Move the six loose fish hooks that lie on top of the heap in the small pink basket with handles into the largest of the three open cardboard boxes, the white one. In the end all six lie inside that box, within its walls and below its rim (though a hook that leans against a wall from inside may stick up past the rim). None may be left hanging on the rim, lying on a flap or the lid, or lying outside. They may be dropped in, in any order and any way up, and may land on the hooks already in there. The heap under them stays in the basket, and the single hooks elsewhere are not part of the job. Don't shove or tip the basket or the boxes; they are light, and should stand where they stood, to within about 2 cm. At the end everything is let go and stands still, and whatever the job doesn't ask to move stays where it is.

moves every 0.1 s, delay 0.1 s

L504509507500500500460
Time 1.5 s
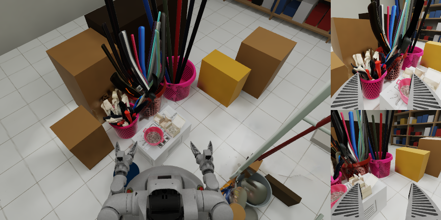C556 R553807393496536593600501504119e542785231 L431803392499533594600499501119e429787229

L508519513500500500460
L512529521495505505460
L515535525489511510460
L516531525486515511460
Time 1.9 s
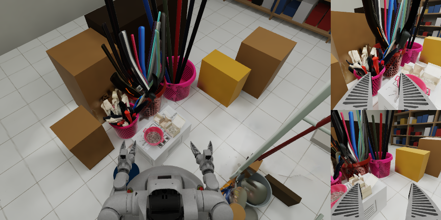C556 R553807393496536593600501504119e542785231 L436815398504541591600503494043e423793241

L512525524486516511471
L510520522487516511486
L509518520487517510495
L508518519489519508500
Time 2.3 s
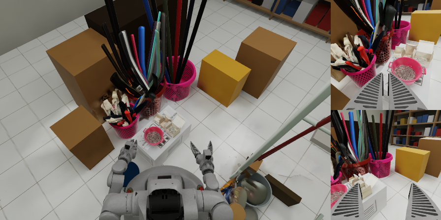C556 R553807393496536593600501504119e542785231 L442827406518561577594512469012e405799267

L501508513492510506500
L500509512491510506500e435442555
L509517511486515507500e430423570
L501522518483520511500e430404588
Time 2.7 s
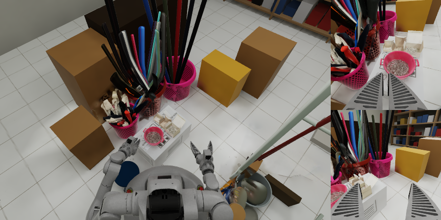C556 R553807393496536593600501504119e542785231 L447832409528568568587511453012e389787287

L496525522482524512500e441392595
L482521530484523512500e463395590
L475513539489520510500e488420575
L487509541492520506500e508450564
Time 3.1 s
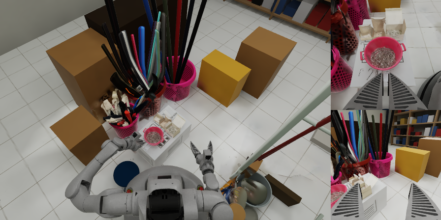C556 R553807393496536593600501504119e542785231 L453845411537584539568504427012e376764311

L497504541497518503500
L506501538499514501500
L509504524499509500500
L509503517500506500500
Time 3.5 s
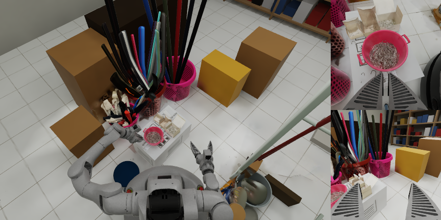C556 R553807393496536593600501504119e542785231 L451852423541589522548499412012e380753331

L505502509500503500500
L503500503
hold
hold
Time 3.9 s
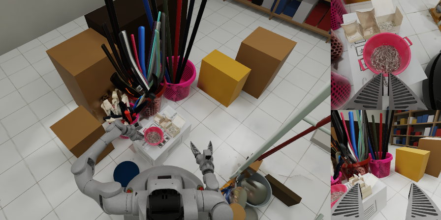C556 R553807393496536593600501504119e542785231 L452853425542589521546499411012e382753335

hold
L507489500
L514478501499500501500
L528468502496496506500
L538463502493492511500
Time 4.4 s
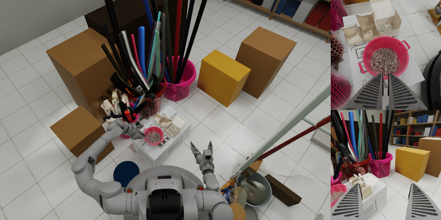C556 R553807393496536593600501504119e542785231 L456848425539590519547498412012e385751338

L539489505492490513500
L532518507492490514500
L520538504492490514500
L510542511495488515500e573482532
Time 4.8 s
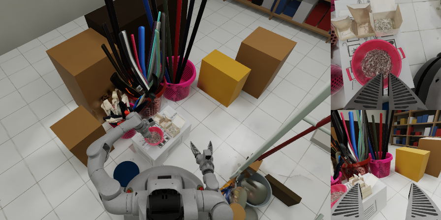C556 R553807393496536593600501504119e542785231 L468854424518598509561496421012e406745357

L508536509497493510500
L508531505499497504500
L505523502
L502519499
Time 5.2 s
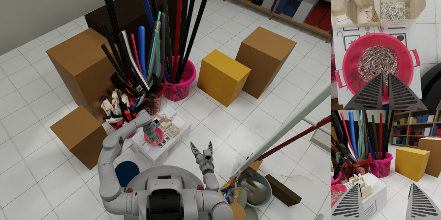C556 R553807393496536593600501504119e542785231 L470867426508599507567500426012e423743364

L501509499
L501504498e503496501
Le502495501
L500497503
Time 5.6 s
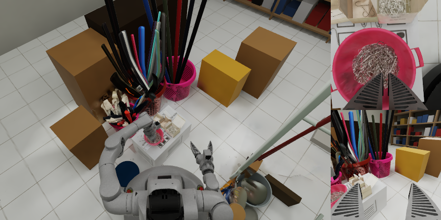C556 R553807393496536593600501504119e542785231 L470870426507600506566500425012e425744364

L501498502
hold
hold
hold
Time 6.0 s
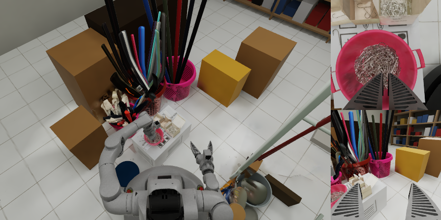C556 R553807393496536593600501504119e542785231 L470869426508599507567500426012e425743364

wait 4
L500505499
L500511499
L500512499
L500509499
L499506500e506495502
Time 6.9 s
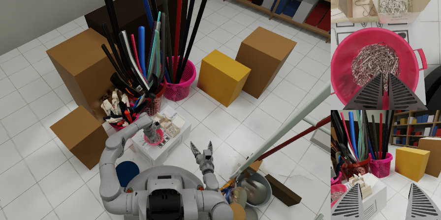C556 R553807393496536593600501504119e542785231 L470872426508599506567499426012e426744364

L499505500e506493502
L499502502
L499502501
L499503500
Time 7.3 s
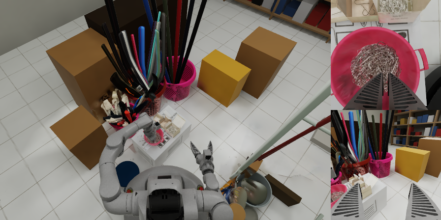C556 R553807393496536593600501504119e542785231 L470873426508599506567499426012e427742365

L499503500
L499502501
L499502501
L499503500
L499503500
L499502501
L499503501
L499503500
L499502500
L499502501
L499503500
L499503500500500500495
L499502500500500500495
L499501500500500500495
L499501499500500500496
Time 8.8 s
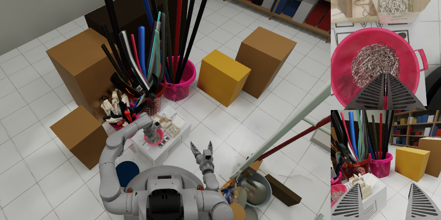C556 R553807393496536593600501504119e542785231 L470873426508599507567500426003e427742365

L498501499
L499501499
L499501499
hold
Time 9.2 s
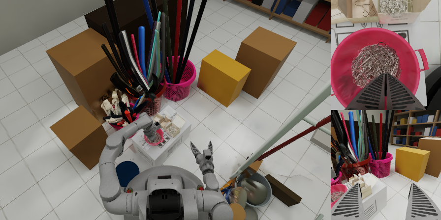C556 R553807393496536593600501504119e542785231 L470873426508599507567500425001e427742365

L499501499500500500508
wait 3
L499496499
L499492499
L499482500
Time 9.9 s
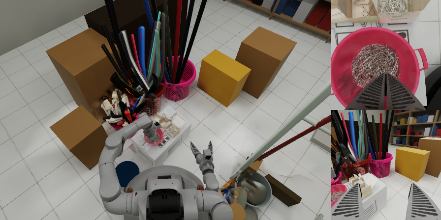C556 R553807393496536593600501504119e542785231 L470872425508599506567499425001e426741365

L500475502e497481502
L499469506e498476503
L497466512
L496471510
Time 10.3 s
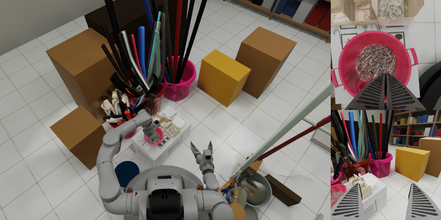C556 R553807393496536593600501504119e542785231 L469862426508599506567499426001e424735365

L497477506
L500486504e502486501
L501493502e504491501
L501495506
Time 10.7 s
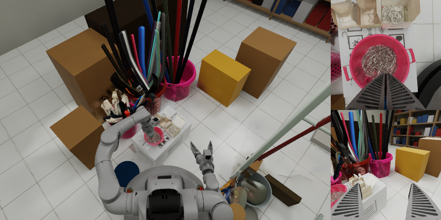C556 R553807393496536593600501504119e542785231 L468857426508600506567499426001e423730365

L502496504
L502498503
L502498503
L501499502
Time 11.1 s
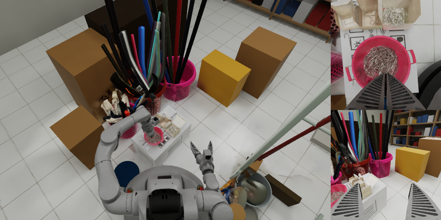C556 R553807393496536593600501504119e542785231 L468856427508599507567499426001e424729365

hold
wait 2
L513496508
L525493516501498500500
L544489527507491496500
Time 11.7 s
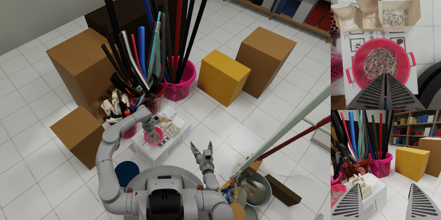C556 R553807393496536593600501504119e542785231 L471856429508599507568499426001e426730366

L554488533512484493500
L553498529513480490500
L554504528515478488500e493538495
L553520526514479487500e499544493
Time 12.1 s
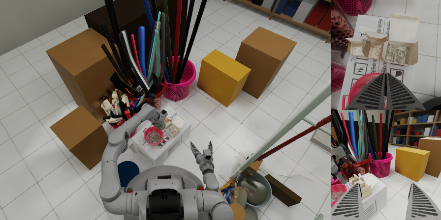C556 R553807393496536593600501504119e542785231 L495850447516594531585503448001e432739365

L548531527513481486500
L533540514507488490500
L518542504503494495500
L508532500
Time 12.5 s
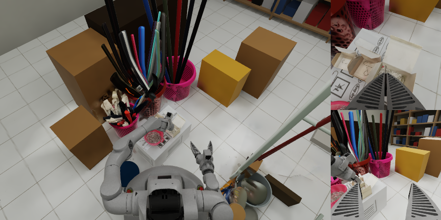C556 R553807393496536593600501504119e542785231 L507863455520586547594497465001e435752363

L505522498
L501510500
L500503500
hold
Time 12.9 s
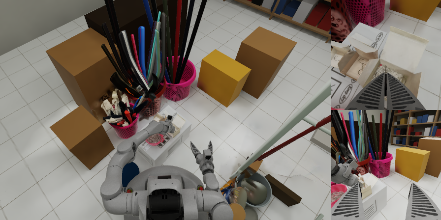C556 R553807393496536593600501504119e542785231 L508868455521586547594496465001e439755362

hold
L500500500500501500524
L500499500500501500524
L491489494499499500514
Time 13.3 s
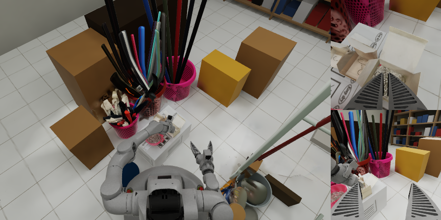C556 R553807393496536593600501504119e542785231 L509868455521586547594496465022e436755362

L482479489
L470469482494492499500
L461462477489485499500
L460463476488483499500
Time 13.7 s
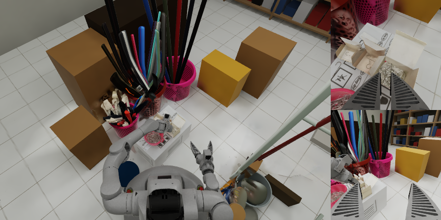C556 R553807393496536593600501504119e542785231 L501857450518588544596493473023e427753361

L462469476488482499500
L461482475488481500500
L451478488491478501500
L461498504494477501500e499461506
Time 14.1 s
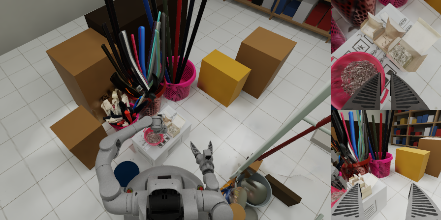C556 R553807393496536593600501504119e542785231 L484851434508596527599490504023e418743363

L477529504494479501500e517499505
L494543500495487500500
L503542498497495500500
L505531497
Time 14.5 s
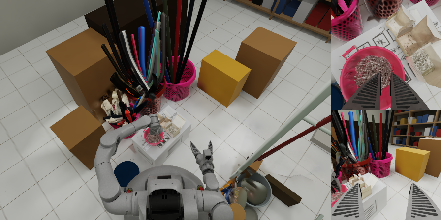C556 R553807393496536593600501504119e542785231 L478862435502597523597492524023e422738364

L504521498
L503510499e510496502
L502504499e506492502
L504495504
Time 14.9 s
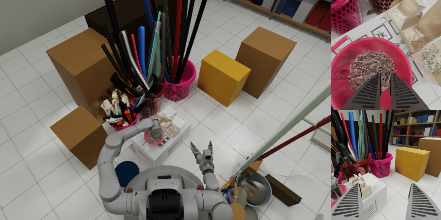C556 R553807393496536593600501504119e542785231 L478870434501598521597493524023e427742365

L503497502
L503499499
L503499499
hold
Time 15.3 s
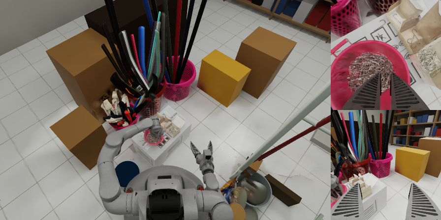C556 R553807393496536593600501504119e542785231 L478869435502598522597493524023e427740365

hold
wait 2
L501504500
L501508500500499499500
L500510499
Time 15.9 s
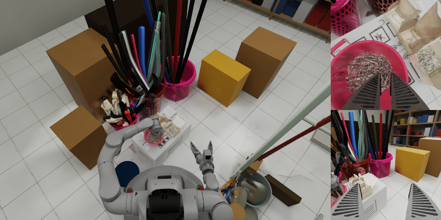C556 R553807393496536593600501504119e542785231 L480870435503598522596491525023e428740365

L499509499e510497501
L499506500e510493502
hold
hold
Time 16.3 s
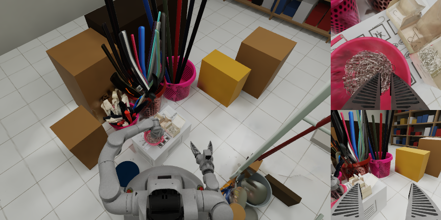C556 R553807393496536593600501504119e542785231 L479872435503598522596491525023e430740365

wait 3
L499502500
L499502500
L499502501
L499502501
L499502500
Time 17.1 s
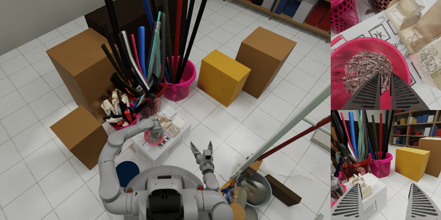C556 R553807393496536593600501504119e542785231 L480872435503598522596491525023e430740365

L499502499
L499502499
L499502499
L499502499
L499502499
L499502499
L499502499
L499502499
L499502499
L499502499
L499502499500500500495
L499503499500500500495
L499503499500501501495
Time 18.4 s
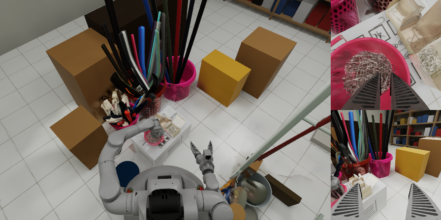C556 R553807393496536593600501504119e542785231 L480872435503597522596491526019e431740365

L499502499500501501495
L499502499500500500495
L499502499500500500495
L500502498500501500495
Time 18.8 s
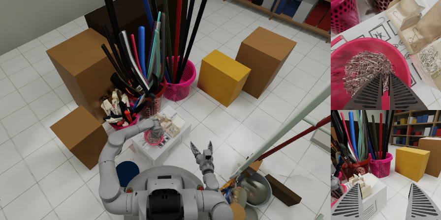C556 R553807393496536593600501504119e542785231 L479872435503597522596492526014e431740365

L500502498500501500495
L500502499499501500495
L500502499499500500495
L499502499500500501495
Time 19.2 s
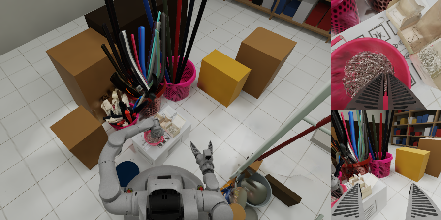C556 R553807393496536593600501504119e542785231 L479872435503598522596491525002e431740365

L500502498
L500498498
L500494498
L499484499500500500508
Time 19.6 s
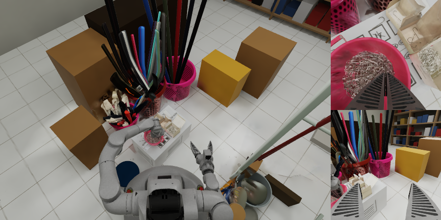C556 R553807393496536593600501504119e542785231 L480872435503598522597492525002e430738366

L498476501
L496470503e489477501
L494468503e489475501
L493471505
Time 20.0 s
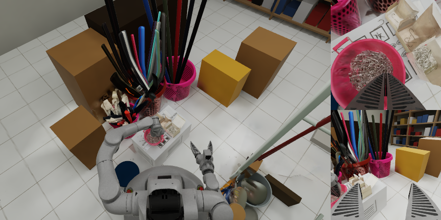C556 R553807393496536593600501504119e542785231 L479862433503598521597492525002e427733366

L493476504
L495487502
L498494502
L499498501
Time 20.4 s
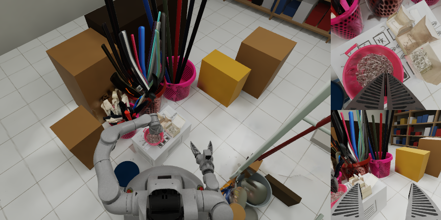C556 R553807393496536593600501504119e542785231 L478857434503598522597492525002e424729365

L499498501
L499498502
L499498502
L499498501
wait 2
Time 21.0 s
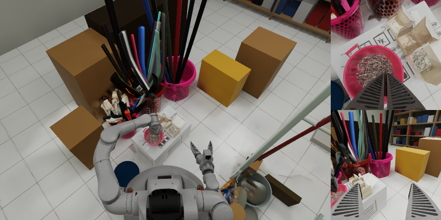C556 R553807393496536593600501504119e542785231 L477857434503598522596492525002e425729366

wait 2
L513497507501504500500
L525495514502507500500
L539494520507521501500
L544496523511532502500
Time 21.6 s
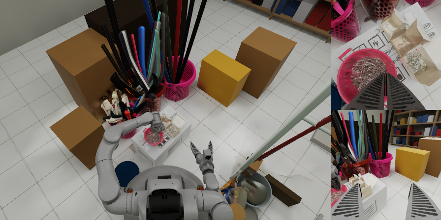C556 R553807393496536593600501504119e542785231 L485855440505596526599491512002e431728366

L542500519512536504500
L538502518514536505500
L537510517515535507500
L536517516515534508500
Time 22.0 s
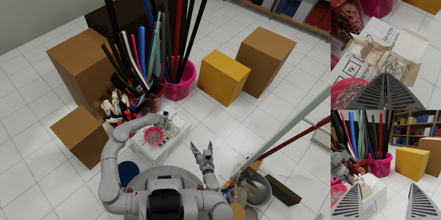C556 R553807393496536593600501504119e542785231 L500856450515590540592502462002e442729366

L527527509511525506500
L517535502507516503500e514529496
L506530498503508502500e505525497
L500524494
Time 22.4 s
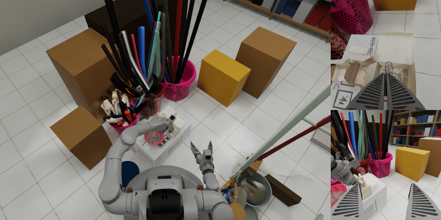C556 R553807393496536593600501504119e542785231 L507865454520586546580513441002e449734365

L499512496
L500505498
hold
hold
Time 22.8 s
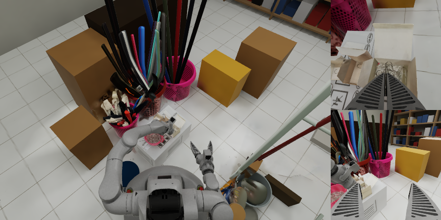C556 R553807393496536593600501504119e542785231 L507869453520587546579513440002e450738365

L500502499
L500502499
hold
hold
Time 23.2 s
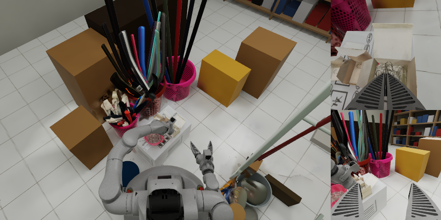C556 R553807393496536593600501504119e542785231 L508869453520587546579513440002e450738365

hold
hold
L500499500500500500525
L500498500500500500525
L496486498500501501515
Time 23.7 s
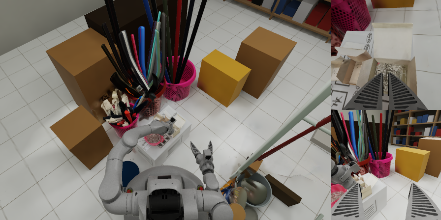C556 R553807393496536593600501504119e542785231 L508869453520587545579513440024e449736365

L493474497500502501500
L482460495497512507500
L473452490494521514500
L463459490493527516500
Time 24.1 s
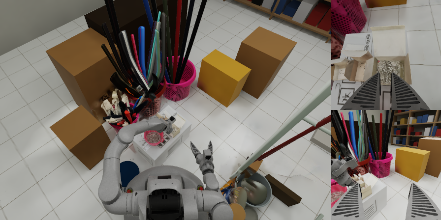C556 R553807393496536593600501504119e542785231 L502857448518591537565517426026e446727366

L461471487492530515500e499466497
L459489484491530514500e499482498
L459503481490530512500
L461519482490530510500
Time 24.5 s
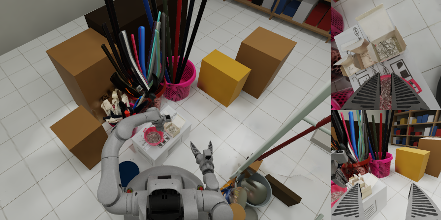C556 R553807393496536593600501504119e542785231 L484853440511598516523514404026e446718365

L467528483491530507500
L477533485494519503500
L486532488496509501500
L491525492498503500500
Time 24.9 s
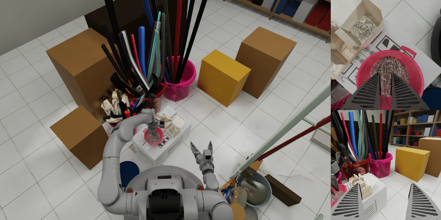C556 R553807393496536593600501504119e542785231 L473865435507600505494505400026e447725366

L495518495e494513501
L498509499
L498503500
hold
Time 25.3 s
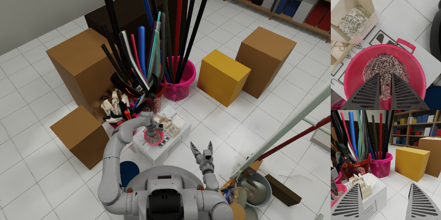C556 R553807393496536593600501504119e542785231 L472870433507600504492504400026e446729366

hold
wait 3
L500504502
L500508503
L500509501
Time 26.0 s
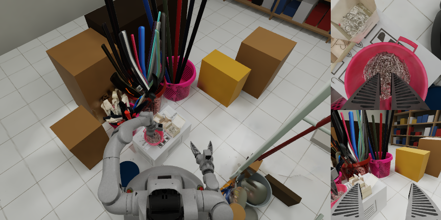C556 R553807393496536593600501504119e542785231 L471870434507600505493505400026e446730366

L501508498
L501505498
L501503498
L501502498
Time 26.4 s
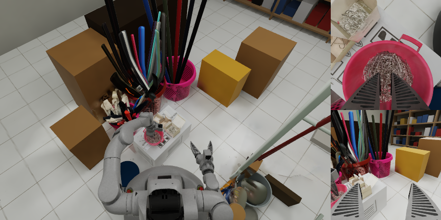C556 R553807393496536593600501504119e542785231 L471872434507600505494505400026e447732366

L501502498
L501501498
L501501498
L501501498
L501501498
L501501498
L501501498
L501501498
L501501498
L501501498
L501501498
L501501498
L501502498500500500495
L501503498500500500495
L501502498500500500495
L501502499500501500495
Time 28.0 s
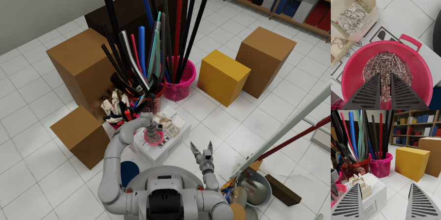C556 R553807393496536593600501504119e542785231 L471873434507600505493505400022e447732366

L501501499500500500495
L501501500500500500495
L501501500500500500495
L501501500500500500495
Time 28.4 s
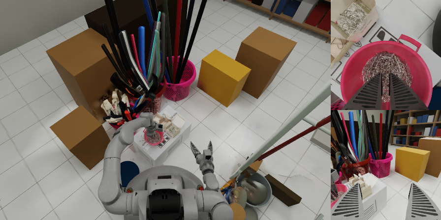C556 R553807393496536593600501504119e542785231 L471873434507600504493505400017e447732366

L501498500500500500495
L501494500500500500495
L501484500500500500495
L500476501500500500508
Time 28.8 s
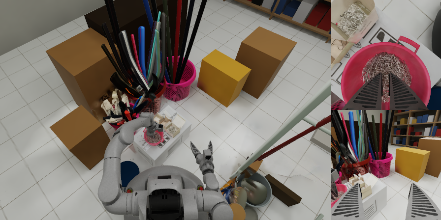C556 R553807393496536593600501504119e542785231 L472871433506600504492505400016e447730366

L500471504
L501469506
L501473505
L501478505e493486500
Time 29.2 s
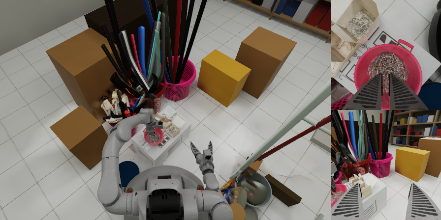C556 R553807393496536593600501504119e542785231 L471861435506600505492505400016e445723366

L501488502
L498497501
hold
hold
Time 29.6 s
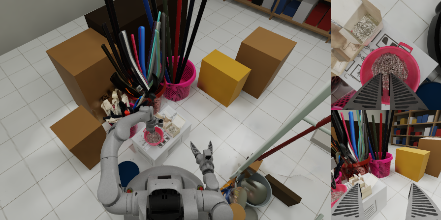C556 R553807393496536593600501504119e542785231 L472857436507600504492505400016e445721366

hold
L512499504502500499500
L525498509503500499500
L544495514507500497500
L555494516510500496500
L559491515512499496500
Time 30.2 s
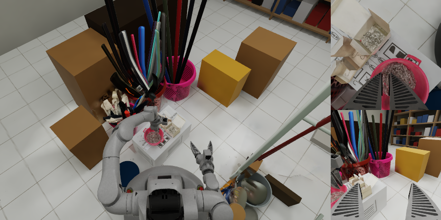C556 R553807393496536593600501504119e542785231 L486854443510598515493515401016e449721365

L559488515512499496500
L555499514513500496500e513511498
L552512514513500495500e512523498
L527532503509500497500
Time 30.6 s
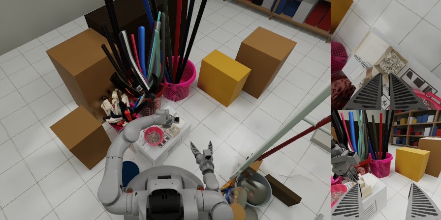C556 R553807393496536593600501504119e542785231 L509852451515593534495535406016e455724364

L510538498506500498500
L501534496
L499528496
L500520498
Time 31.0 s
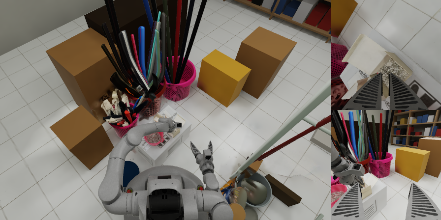C556 R553807393496536593600501504119e542785231 L510865451516591539496540408016e457733364

L501515498
L501511499
L500509499
L501505499
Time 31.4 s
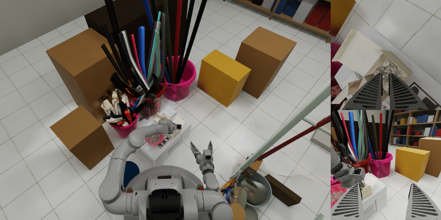C556 R553807393496536593600501504119e542785231 L510869451516591539496540408016e458737363

L501502499
hold
hold
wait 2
L500500500501500500514
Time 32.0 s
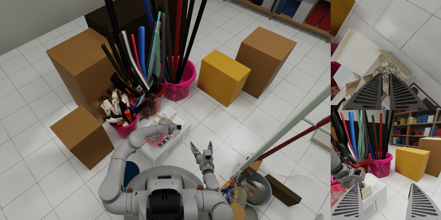C556 R553807393496536593600501504119e542785231 L510870451516591539496540408016e458738363

L500500500501500500508
hold
hold
hold
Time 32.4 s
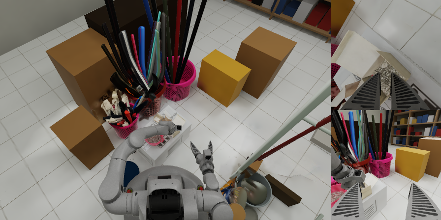C556 R553807393496536593600501504119e542785231 L511870450517590539496541409025e458738363

hold
hold
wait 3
L499487499497499500489
L497473499495497500489
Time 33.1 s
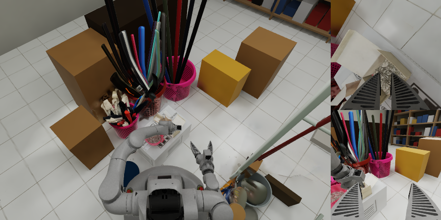C556 R553807393496536593600501504119e542785231 L510869450516591539496540408021e458736363

L485457496491493500500
L472451492488490500500
L455461491487489502500
L446475487487489503500
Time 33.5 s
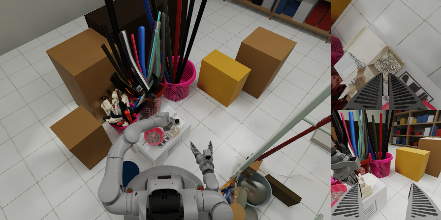C556 R553807393496536593600501504119e542785231 L500853446512596525507524403013e451724365

L442494484489492503500e468490505
L440506484491496503500e463498505
L442522483492498503500
L447531483493499502500
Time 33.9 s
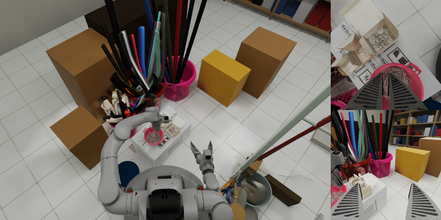C556 R553807393496536593600501504119e542785231 L480853440507599513514512402013e442721366

L464534487496500501500
L476534491
L489527495
L494519498
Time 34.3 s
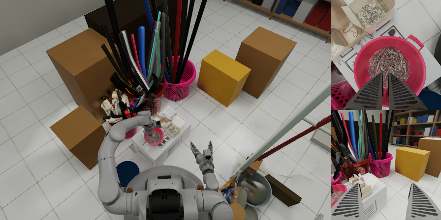C556 R553807393496536593600501504119e542785231 L466867434506600508515507401013e435727367

L499509500
L500504500e497505500
Le496504500
L499502499
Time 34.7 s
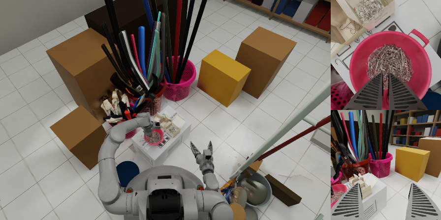C556 R553807393496536593600501504119e542785231 L466869435506599509515508401013e435729367

L499501498
L501500500
hold
L500504500
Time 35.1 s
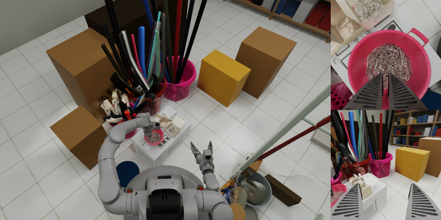C556 R553807393496536593600501504119e542785231 L465869434505600508515507401013e435730367

L501509499
L502509500
L502507500
L502504500
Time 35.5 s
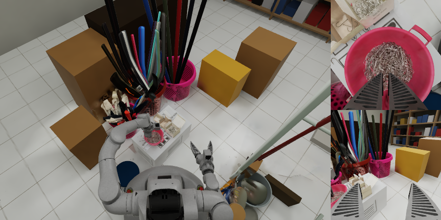C556 R553807393496536593600501504119e542785231 L465872434505600508515507401013e435732367

L502503500
L502502500
L502501500
hold
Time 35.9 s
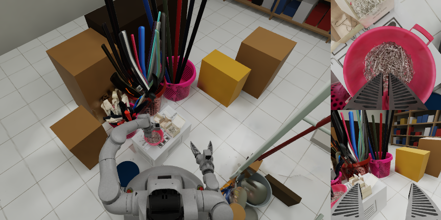C556 R553807393496536593600501504119e542785231 L465873434505600508515507401013e436732366

hold
L502501500
L502501500
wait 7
L502502500500501500495
L502502500500501500495
L502502500500501500495
L501502500500500500495
L501502500500500500495
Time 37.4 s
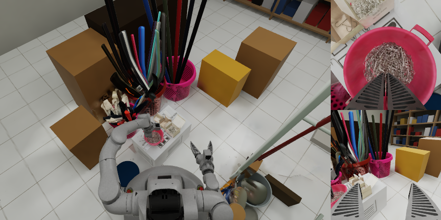C556 R553807393496536593600501504119e542785231 L465873435505600508515507401001e436733366

L501502499
hold
hold
L501498499500501499508
L501494499
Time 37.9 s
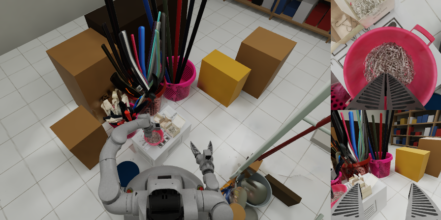C556 R553807393496536593600501504119e542785231 L465873434505600508514507401001e436732366

L501485499
L500476501
L499471504
L500469505
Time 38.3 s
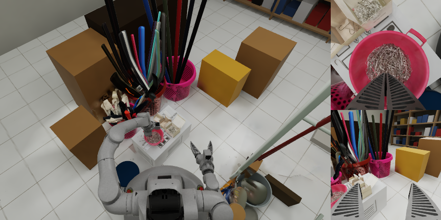C556 R553807393496536593600501504119e542785231 L465865435506600508513507401001e433727366

L501473505
L501478505
L501488503
L501495501
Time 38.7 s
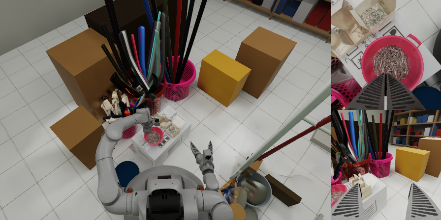C556 R553807393496536593600501504119e542785231 L465857437506599509513508401001e432722366

L501499499
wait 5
L513499504
L526499508
L544498513505500499500
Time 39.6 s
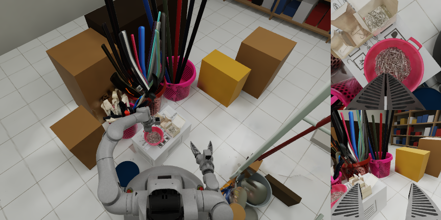C556 R553807393496536593600501504119e542785231 L469856438506599508515507401001e436722366

L554496516508500498500
L557494516510501496500
L557492518512501495500e510507499
L557492517513500495500
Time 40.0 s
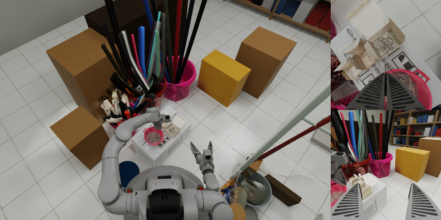C556 R553807393496536593600501504119e542785231 L489853446511597520515519403001e444725366

L553496516513500496500
L543518511511501497500
L533539506509501497500
L517546501506501498500
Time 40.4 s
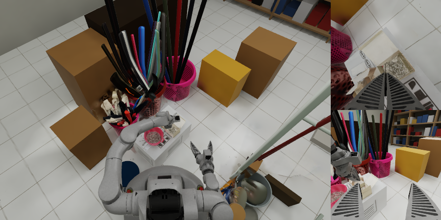C556 R553807393496536593600501504119e542785231 L509857454516591539517536408001e450732365

L506542497
L499530499
L500520499e503518496
L501509500e499511498
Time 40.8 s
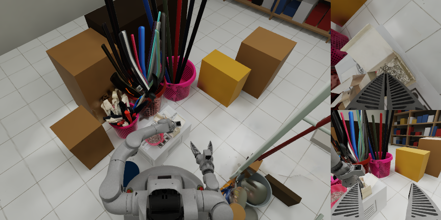C556 R553807393496536593600501504119e542785231 L510868454517590541517538409001e454741364

L499507497
L498503500
L498501501
hold
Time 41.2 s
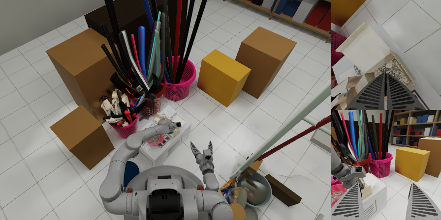C556 R553807393496536593600501504119e542785231 L511870453517590540517537409001e454744363

hold
hold
L500499501500500500514
L500498501500500500509
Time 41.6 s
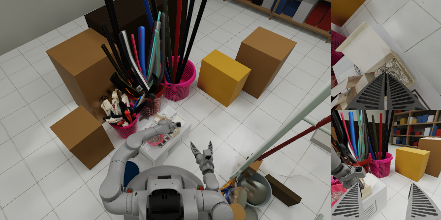C556 R553807393496536593600501504119e542785231 L510870453517590540517538409006e453743364

L499484500
L497471499
L483455499498504505500
L470446498496508510500
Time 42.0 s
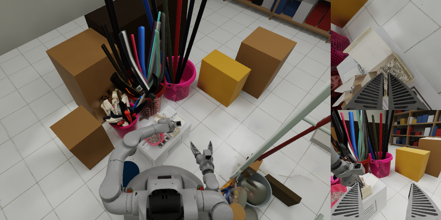C556 R553807393496536593600501504119e542785231 L508861451516591538513536408010e448736365

L453455498496511513500
L441469497496513514500e474465503
L439495495494514513500e477484502
L441516493493513512500
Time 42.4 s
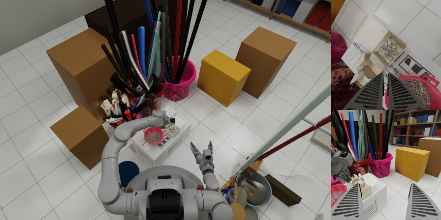C556 R553807393496536593600501504119e542785231 L487850448504596528490529405010e441725366

L456528493494509508500
L472529497496506505500
L484528496497504503500
L492526496
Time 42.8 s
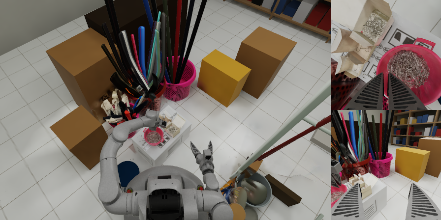C556 R553807393496536593600501504119e542785231 L473861446498597522478521405010e439728367

L496521497
L498517498
L500512499
L500509499
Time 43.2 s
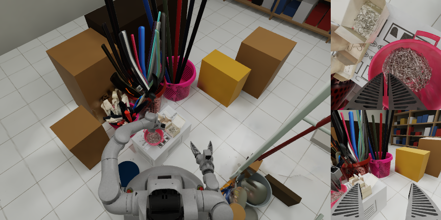C556 R553807393496536593600501504119e542785231 L472868445498598521478520405010e441732366

L500505500
L500502500
hold
hold
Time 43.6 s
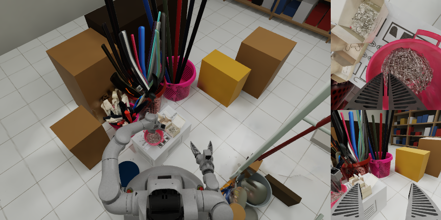C556 R553807393496536593600501504119e542785231 L472869445498598521478520405010e441734366

L501505500
L501510500
L501510500
L501508499
L501505500
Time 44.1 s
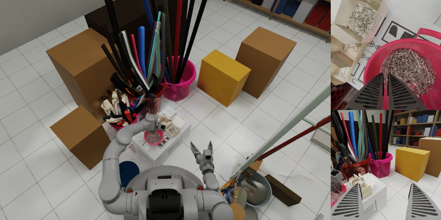C556 R553807393496536593600501504119e542785231 L472872445498598521478520405010e442736366

L500504500
L500502499
hold
hold
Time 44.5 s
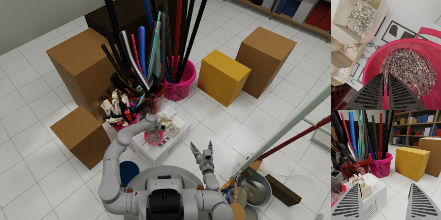C556 R553807393496536593600501504119e542785231 L472872445498598522478520405010e443737366

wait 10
L501502499500500500495
L501503499500500500495
L500503499500500500496
L500502499
hold
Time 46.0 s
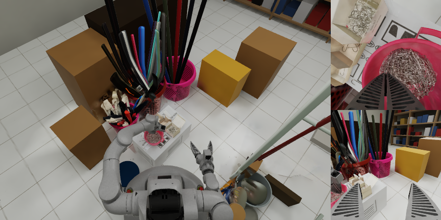C556 R553807393496536593600501504119e542785231 L472873445498598522478521405001e443736366

hold
L500498499500500500508
L500494499
L500484499
L499476500
L498471498
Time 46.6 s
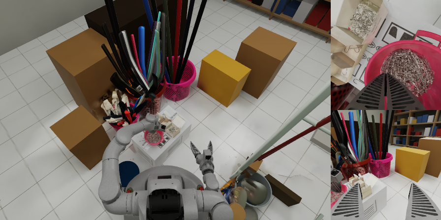C556 R553807393496536593600501504119e542785231 L472868445497597522477521405001e440732366

L498469496
L498473496
L499478496
L499488497
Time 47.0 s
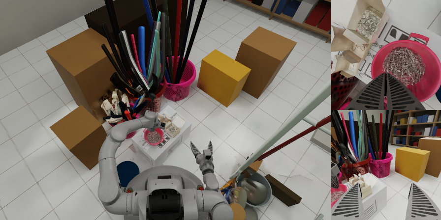C556 R553807393496536593600501504119e542785231 L472858444497597522477521405001e436725367

L500495498
L500499498
L501499498
L501499498
L501499498
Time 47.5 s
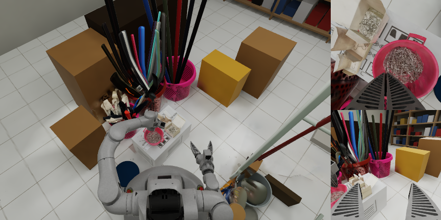C556 R553807393496536593600501504119e542785231 L471857444497597522477521405001e435723366

hold
hold
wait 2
L513500503
L526499506
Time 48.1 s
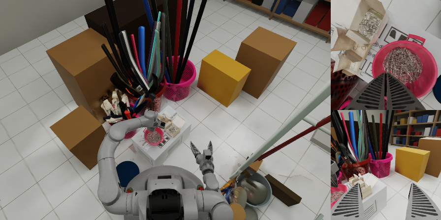C556 R553807393496536593600501504119e542785231 L472856444497598522478521405001e438724366

L545497509503500496500
L557495512506500493500
L559492513508498491500
L559490513509498490500
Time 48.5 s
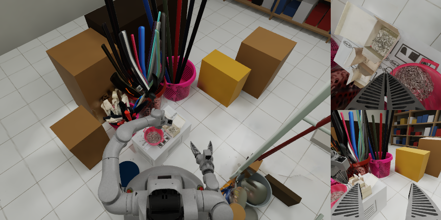C556 R553807393496536593600501504119e542785231 L493853450505595529482530406001e445727366

L554501512509498490500
L552513510508498490500e513529497
L531528503505498493500e508534497
L510540498503499496500
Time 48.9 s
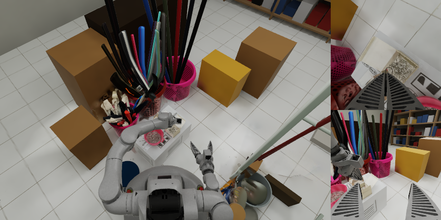C556 R553807393496536593600501504119e542785231 L512855456516590541490542410001e449734365

L501536497
L501527498
L501519499
L500515500
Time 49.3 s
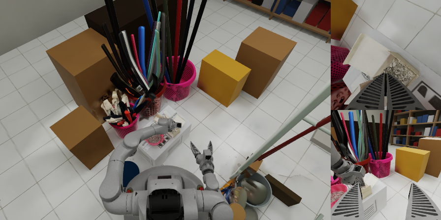C556 R553807393496536593600501504119e542785231 L511866455518589541492543410001e451742364

L500511500500501501500
L501509500
L502505499
L501502499
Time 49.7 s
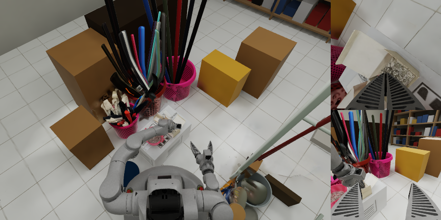C556 R553807393496536593600501504119e542785231 L511869455517590541492543410001e454744363

hold
hold
hold
hold
hold
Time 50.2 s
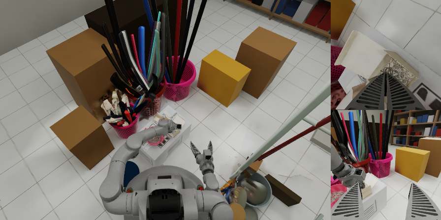C556 R553807393496536593600501504119e542785231 L511870455517590541491543410001e454745363

hold
hold
L500500500500500500517
L500499500500500500517
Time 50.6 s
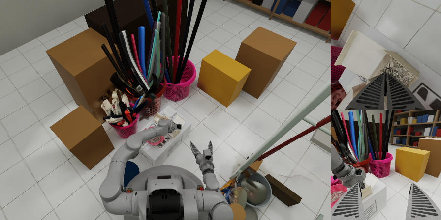C556 R553807393496536593600501504119e542785231 L511870455517589541491543410007e453744363

L496488498500500500511
L491477496
L476463494497495495500
L467456490494491491500
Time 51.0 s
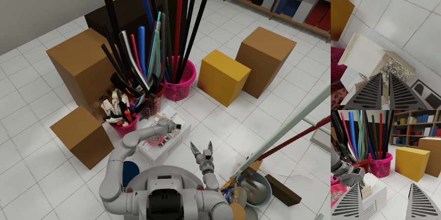C556 R553807393496536593600501504119e542785231 L509862451520590539492541409017e442739365

L453461488492486489500
L448469484491484487500
L442481481489483487500e423499483
L440489479487483487500e430505477
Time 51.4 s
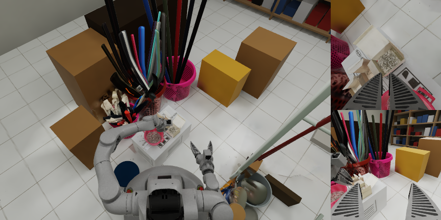C556 R553807393496536593600501504119e542785231 L492848445529590534516530406017e416733362

L439502472485483487500
L439505473485484488500
L442507475487486490500
L444508476489488491500
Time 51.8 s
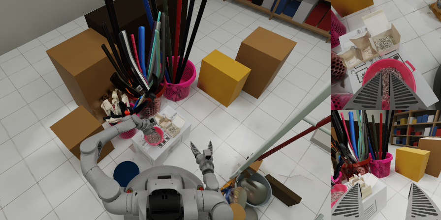C556 R553807393496536593600501504119e542785231 L470849433539589523539507408017e395734352

L454509479494493495500
L463508484498497498500e475506476
L477506488e484506483
L483507490
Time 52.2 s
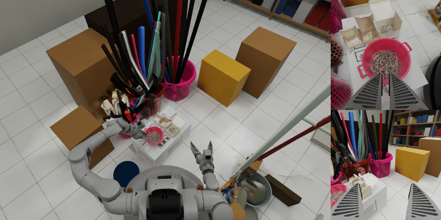C556 R553807393496536593600501504119e542785231 L455852426542588521545500411017e385735343

L492503495
L497501499
L499500499
hold
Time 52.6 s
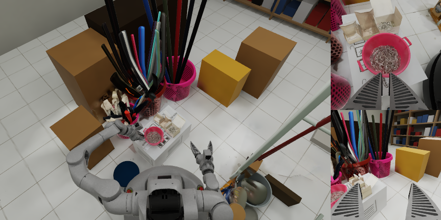C556 R553807393496536593600501504119e542785231 L453853425542588521545500411017e383736341

hold
hold
hold
hold
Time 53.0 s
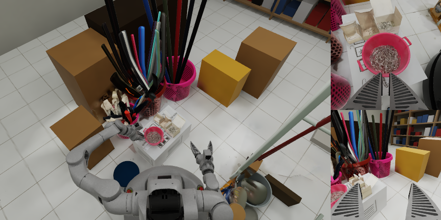C556 R553807393496536593600501504119e542785231 L453853425542588521545500411017e383736341

hold
hold
hold
hold
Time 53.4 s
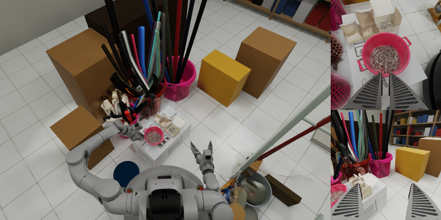C556 R553807393496536593600501504119e542785231 L453853425542588521545500411017e383736341

hold
hold
hold
hold
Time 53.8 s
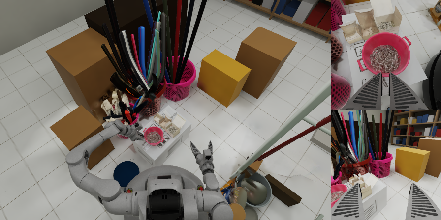C556 R553807393496536593600501504119e542785231 L453853425542588521545500411017e383736341

done
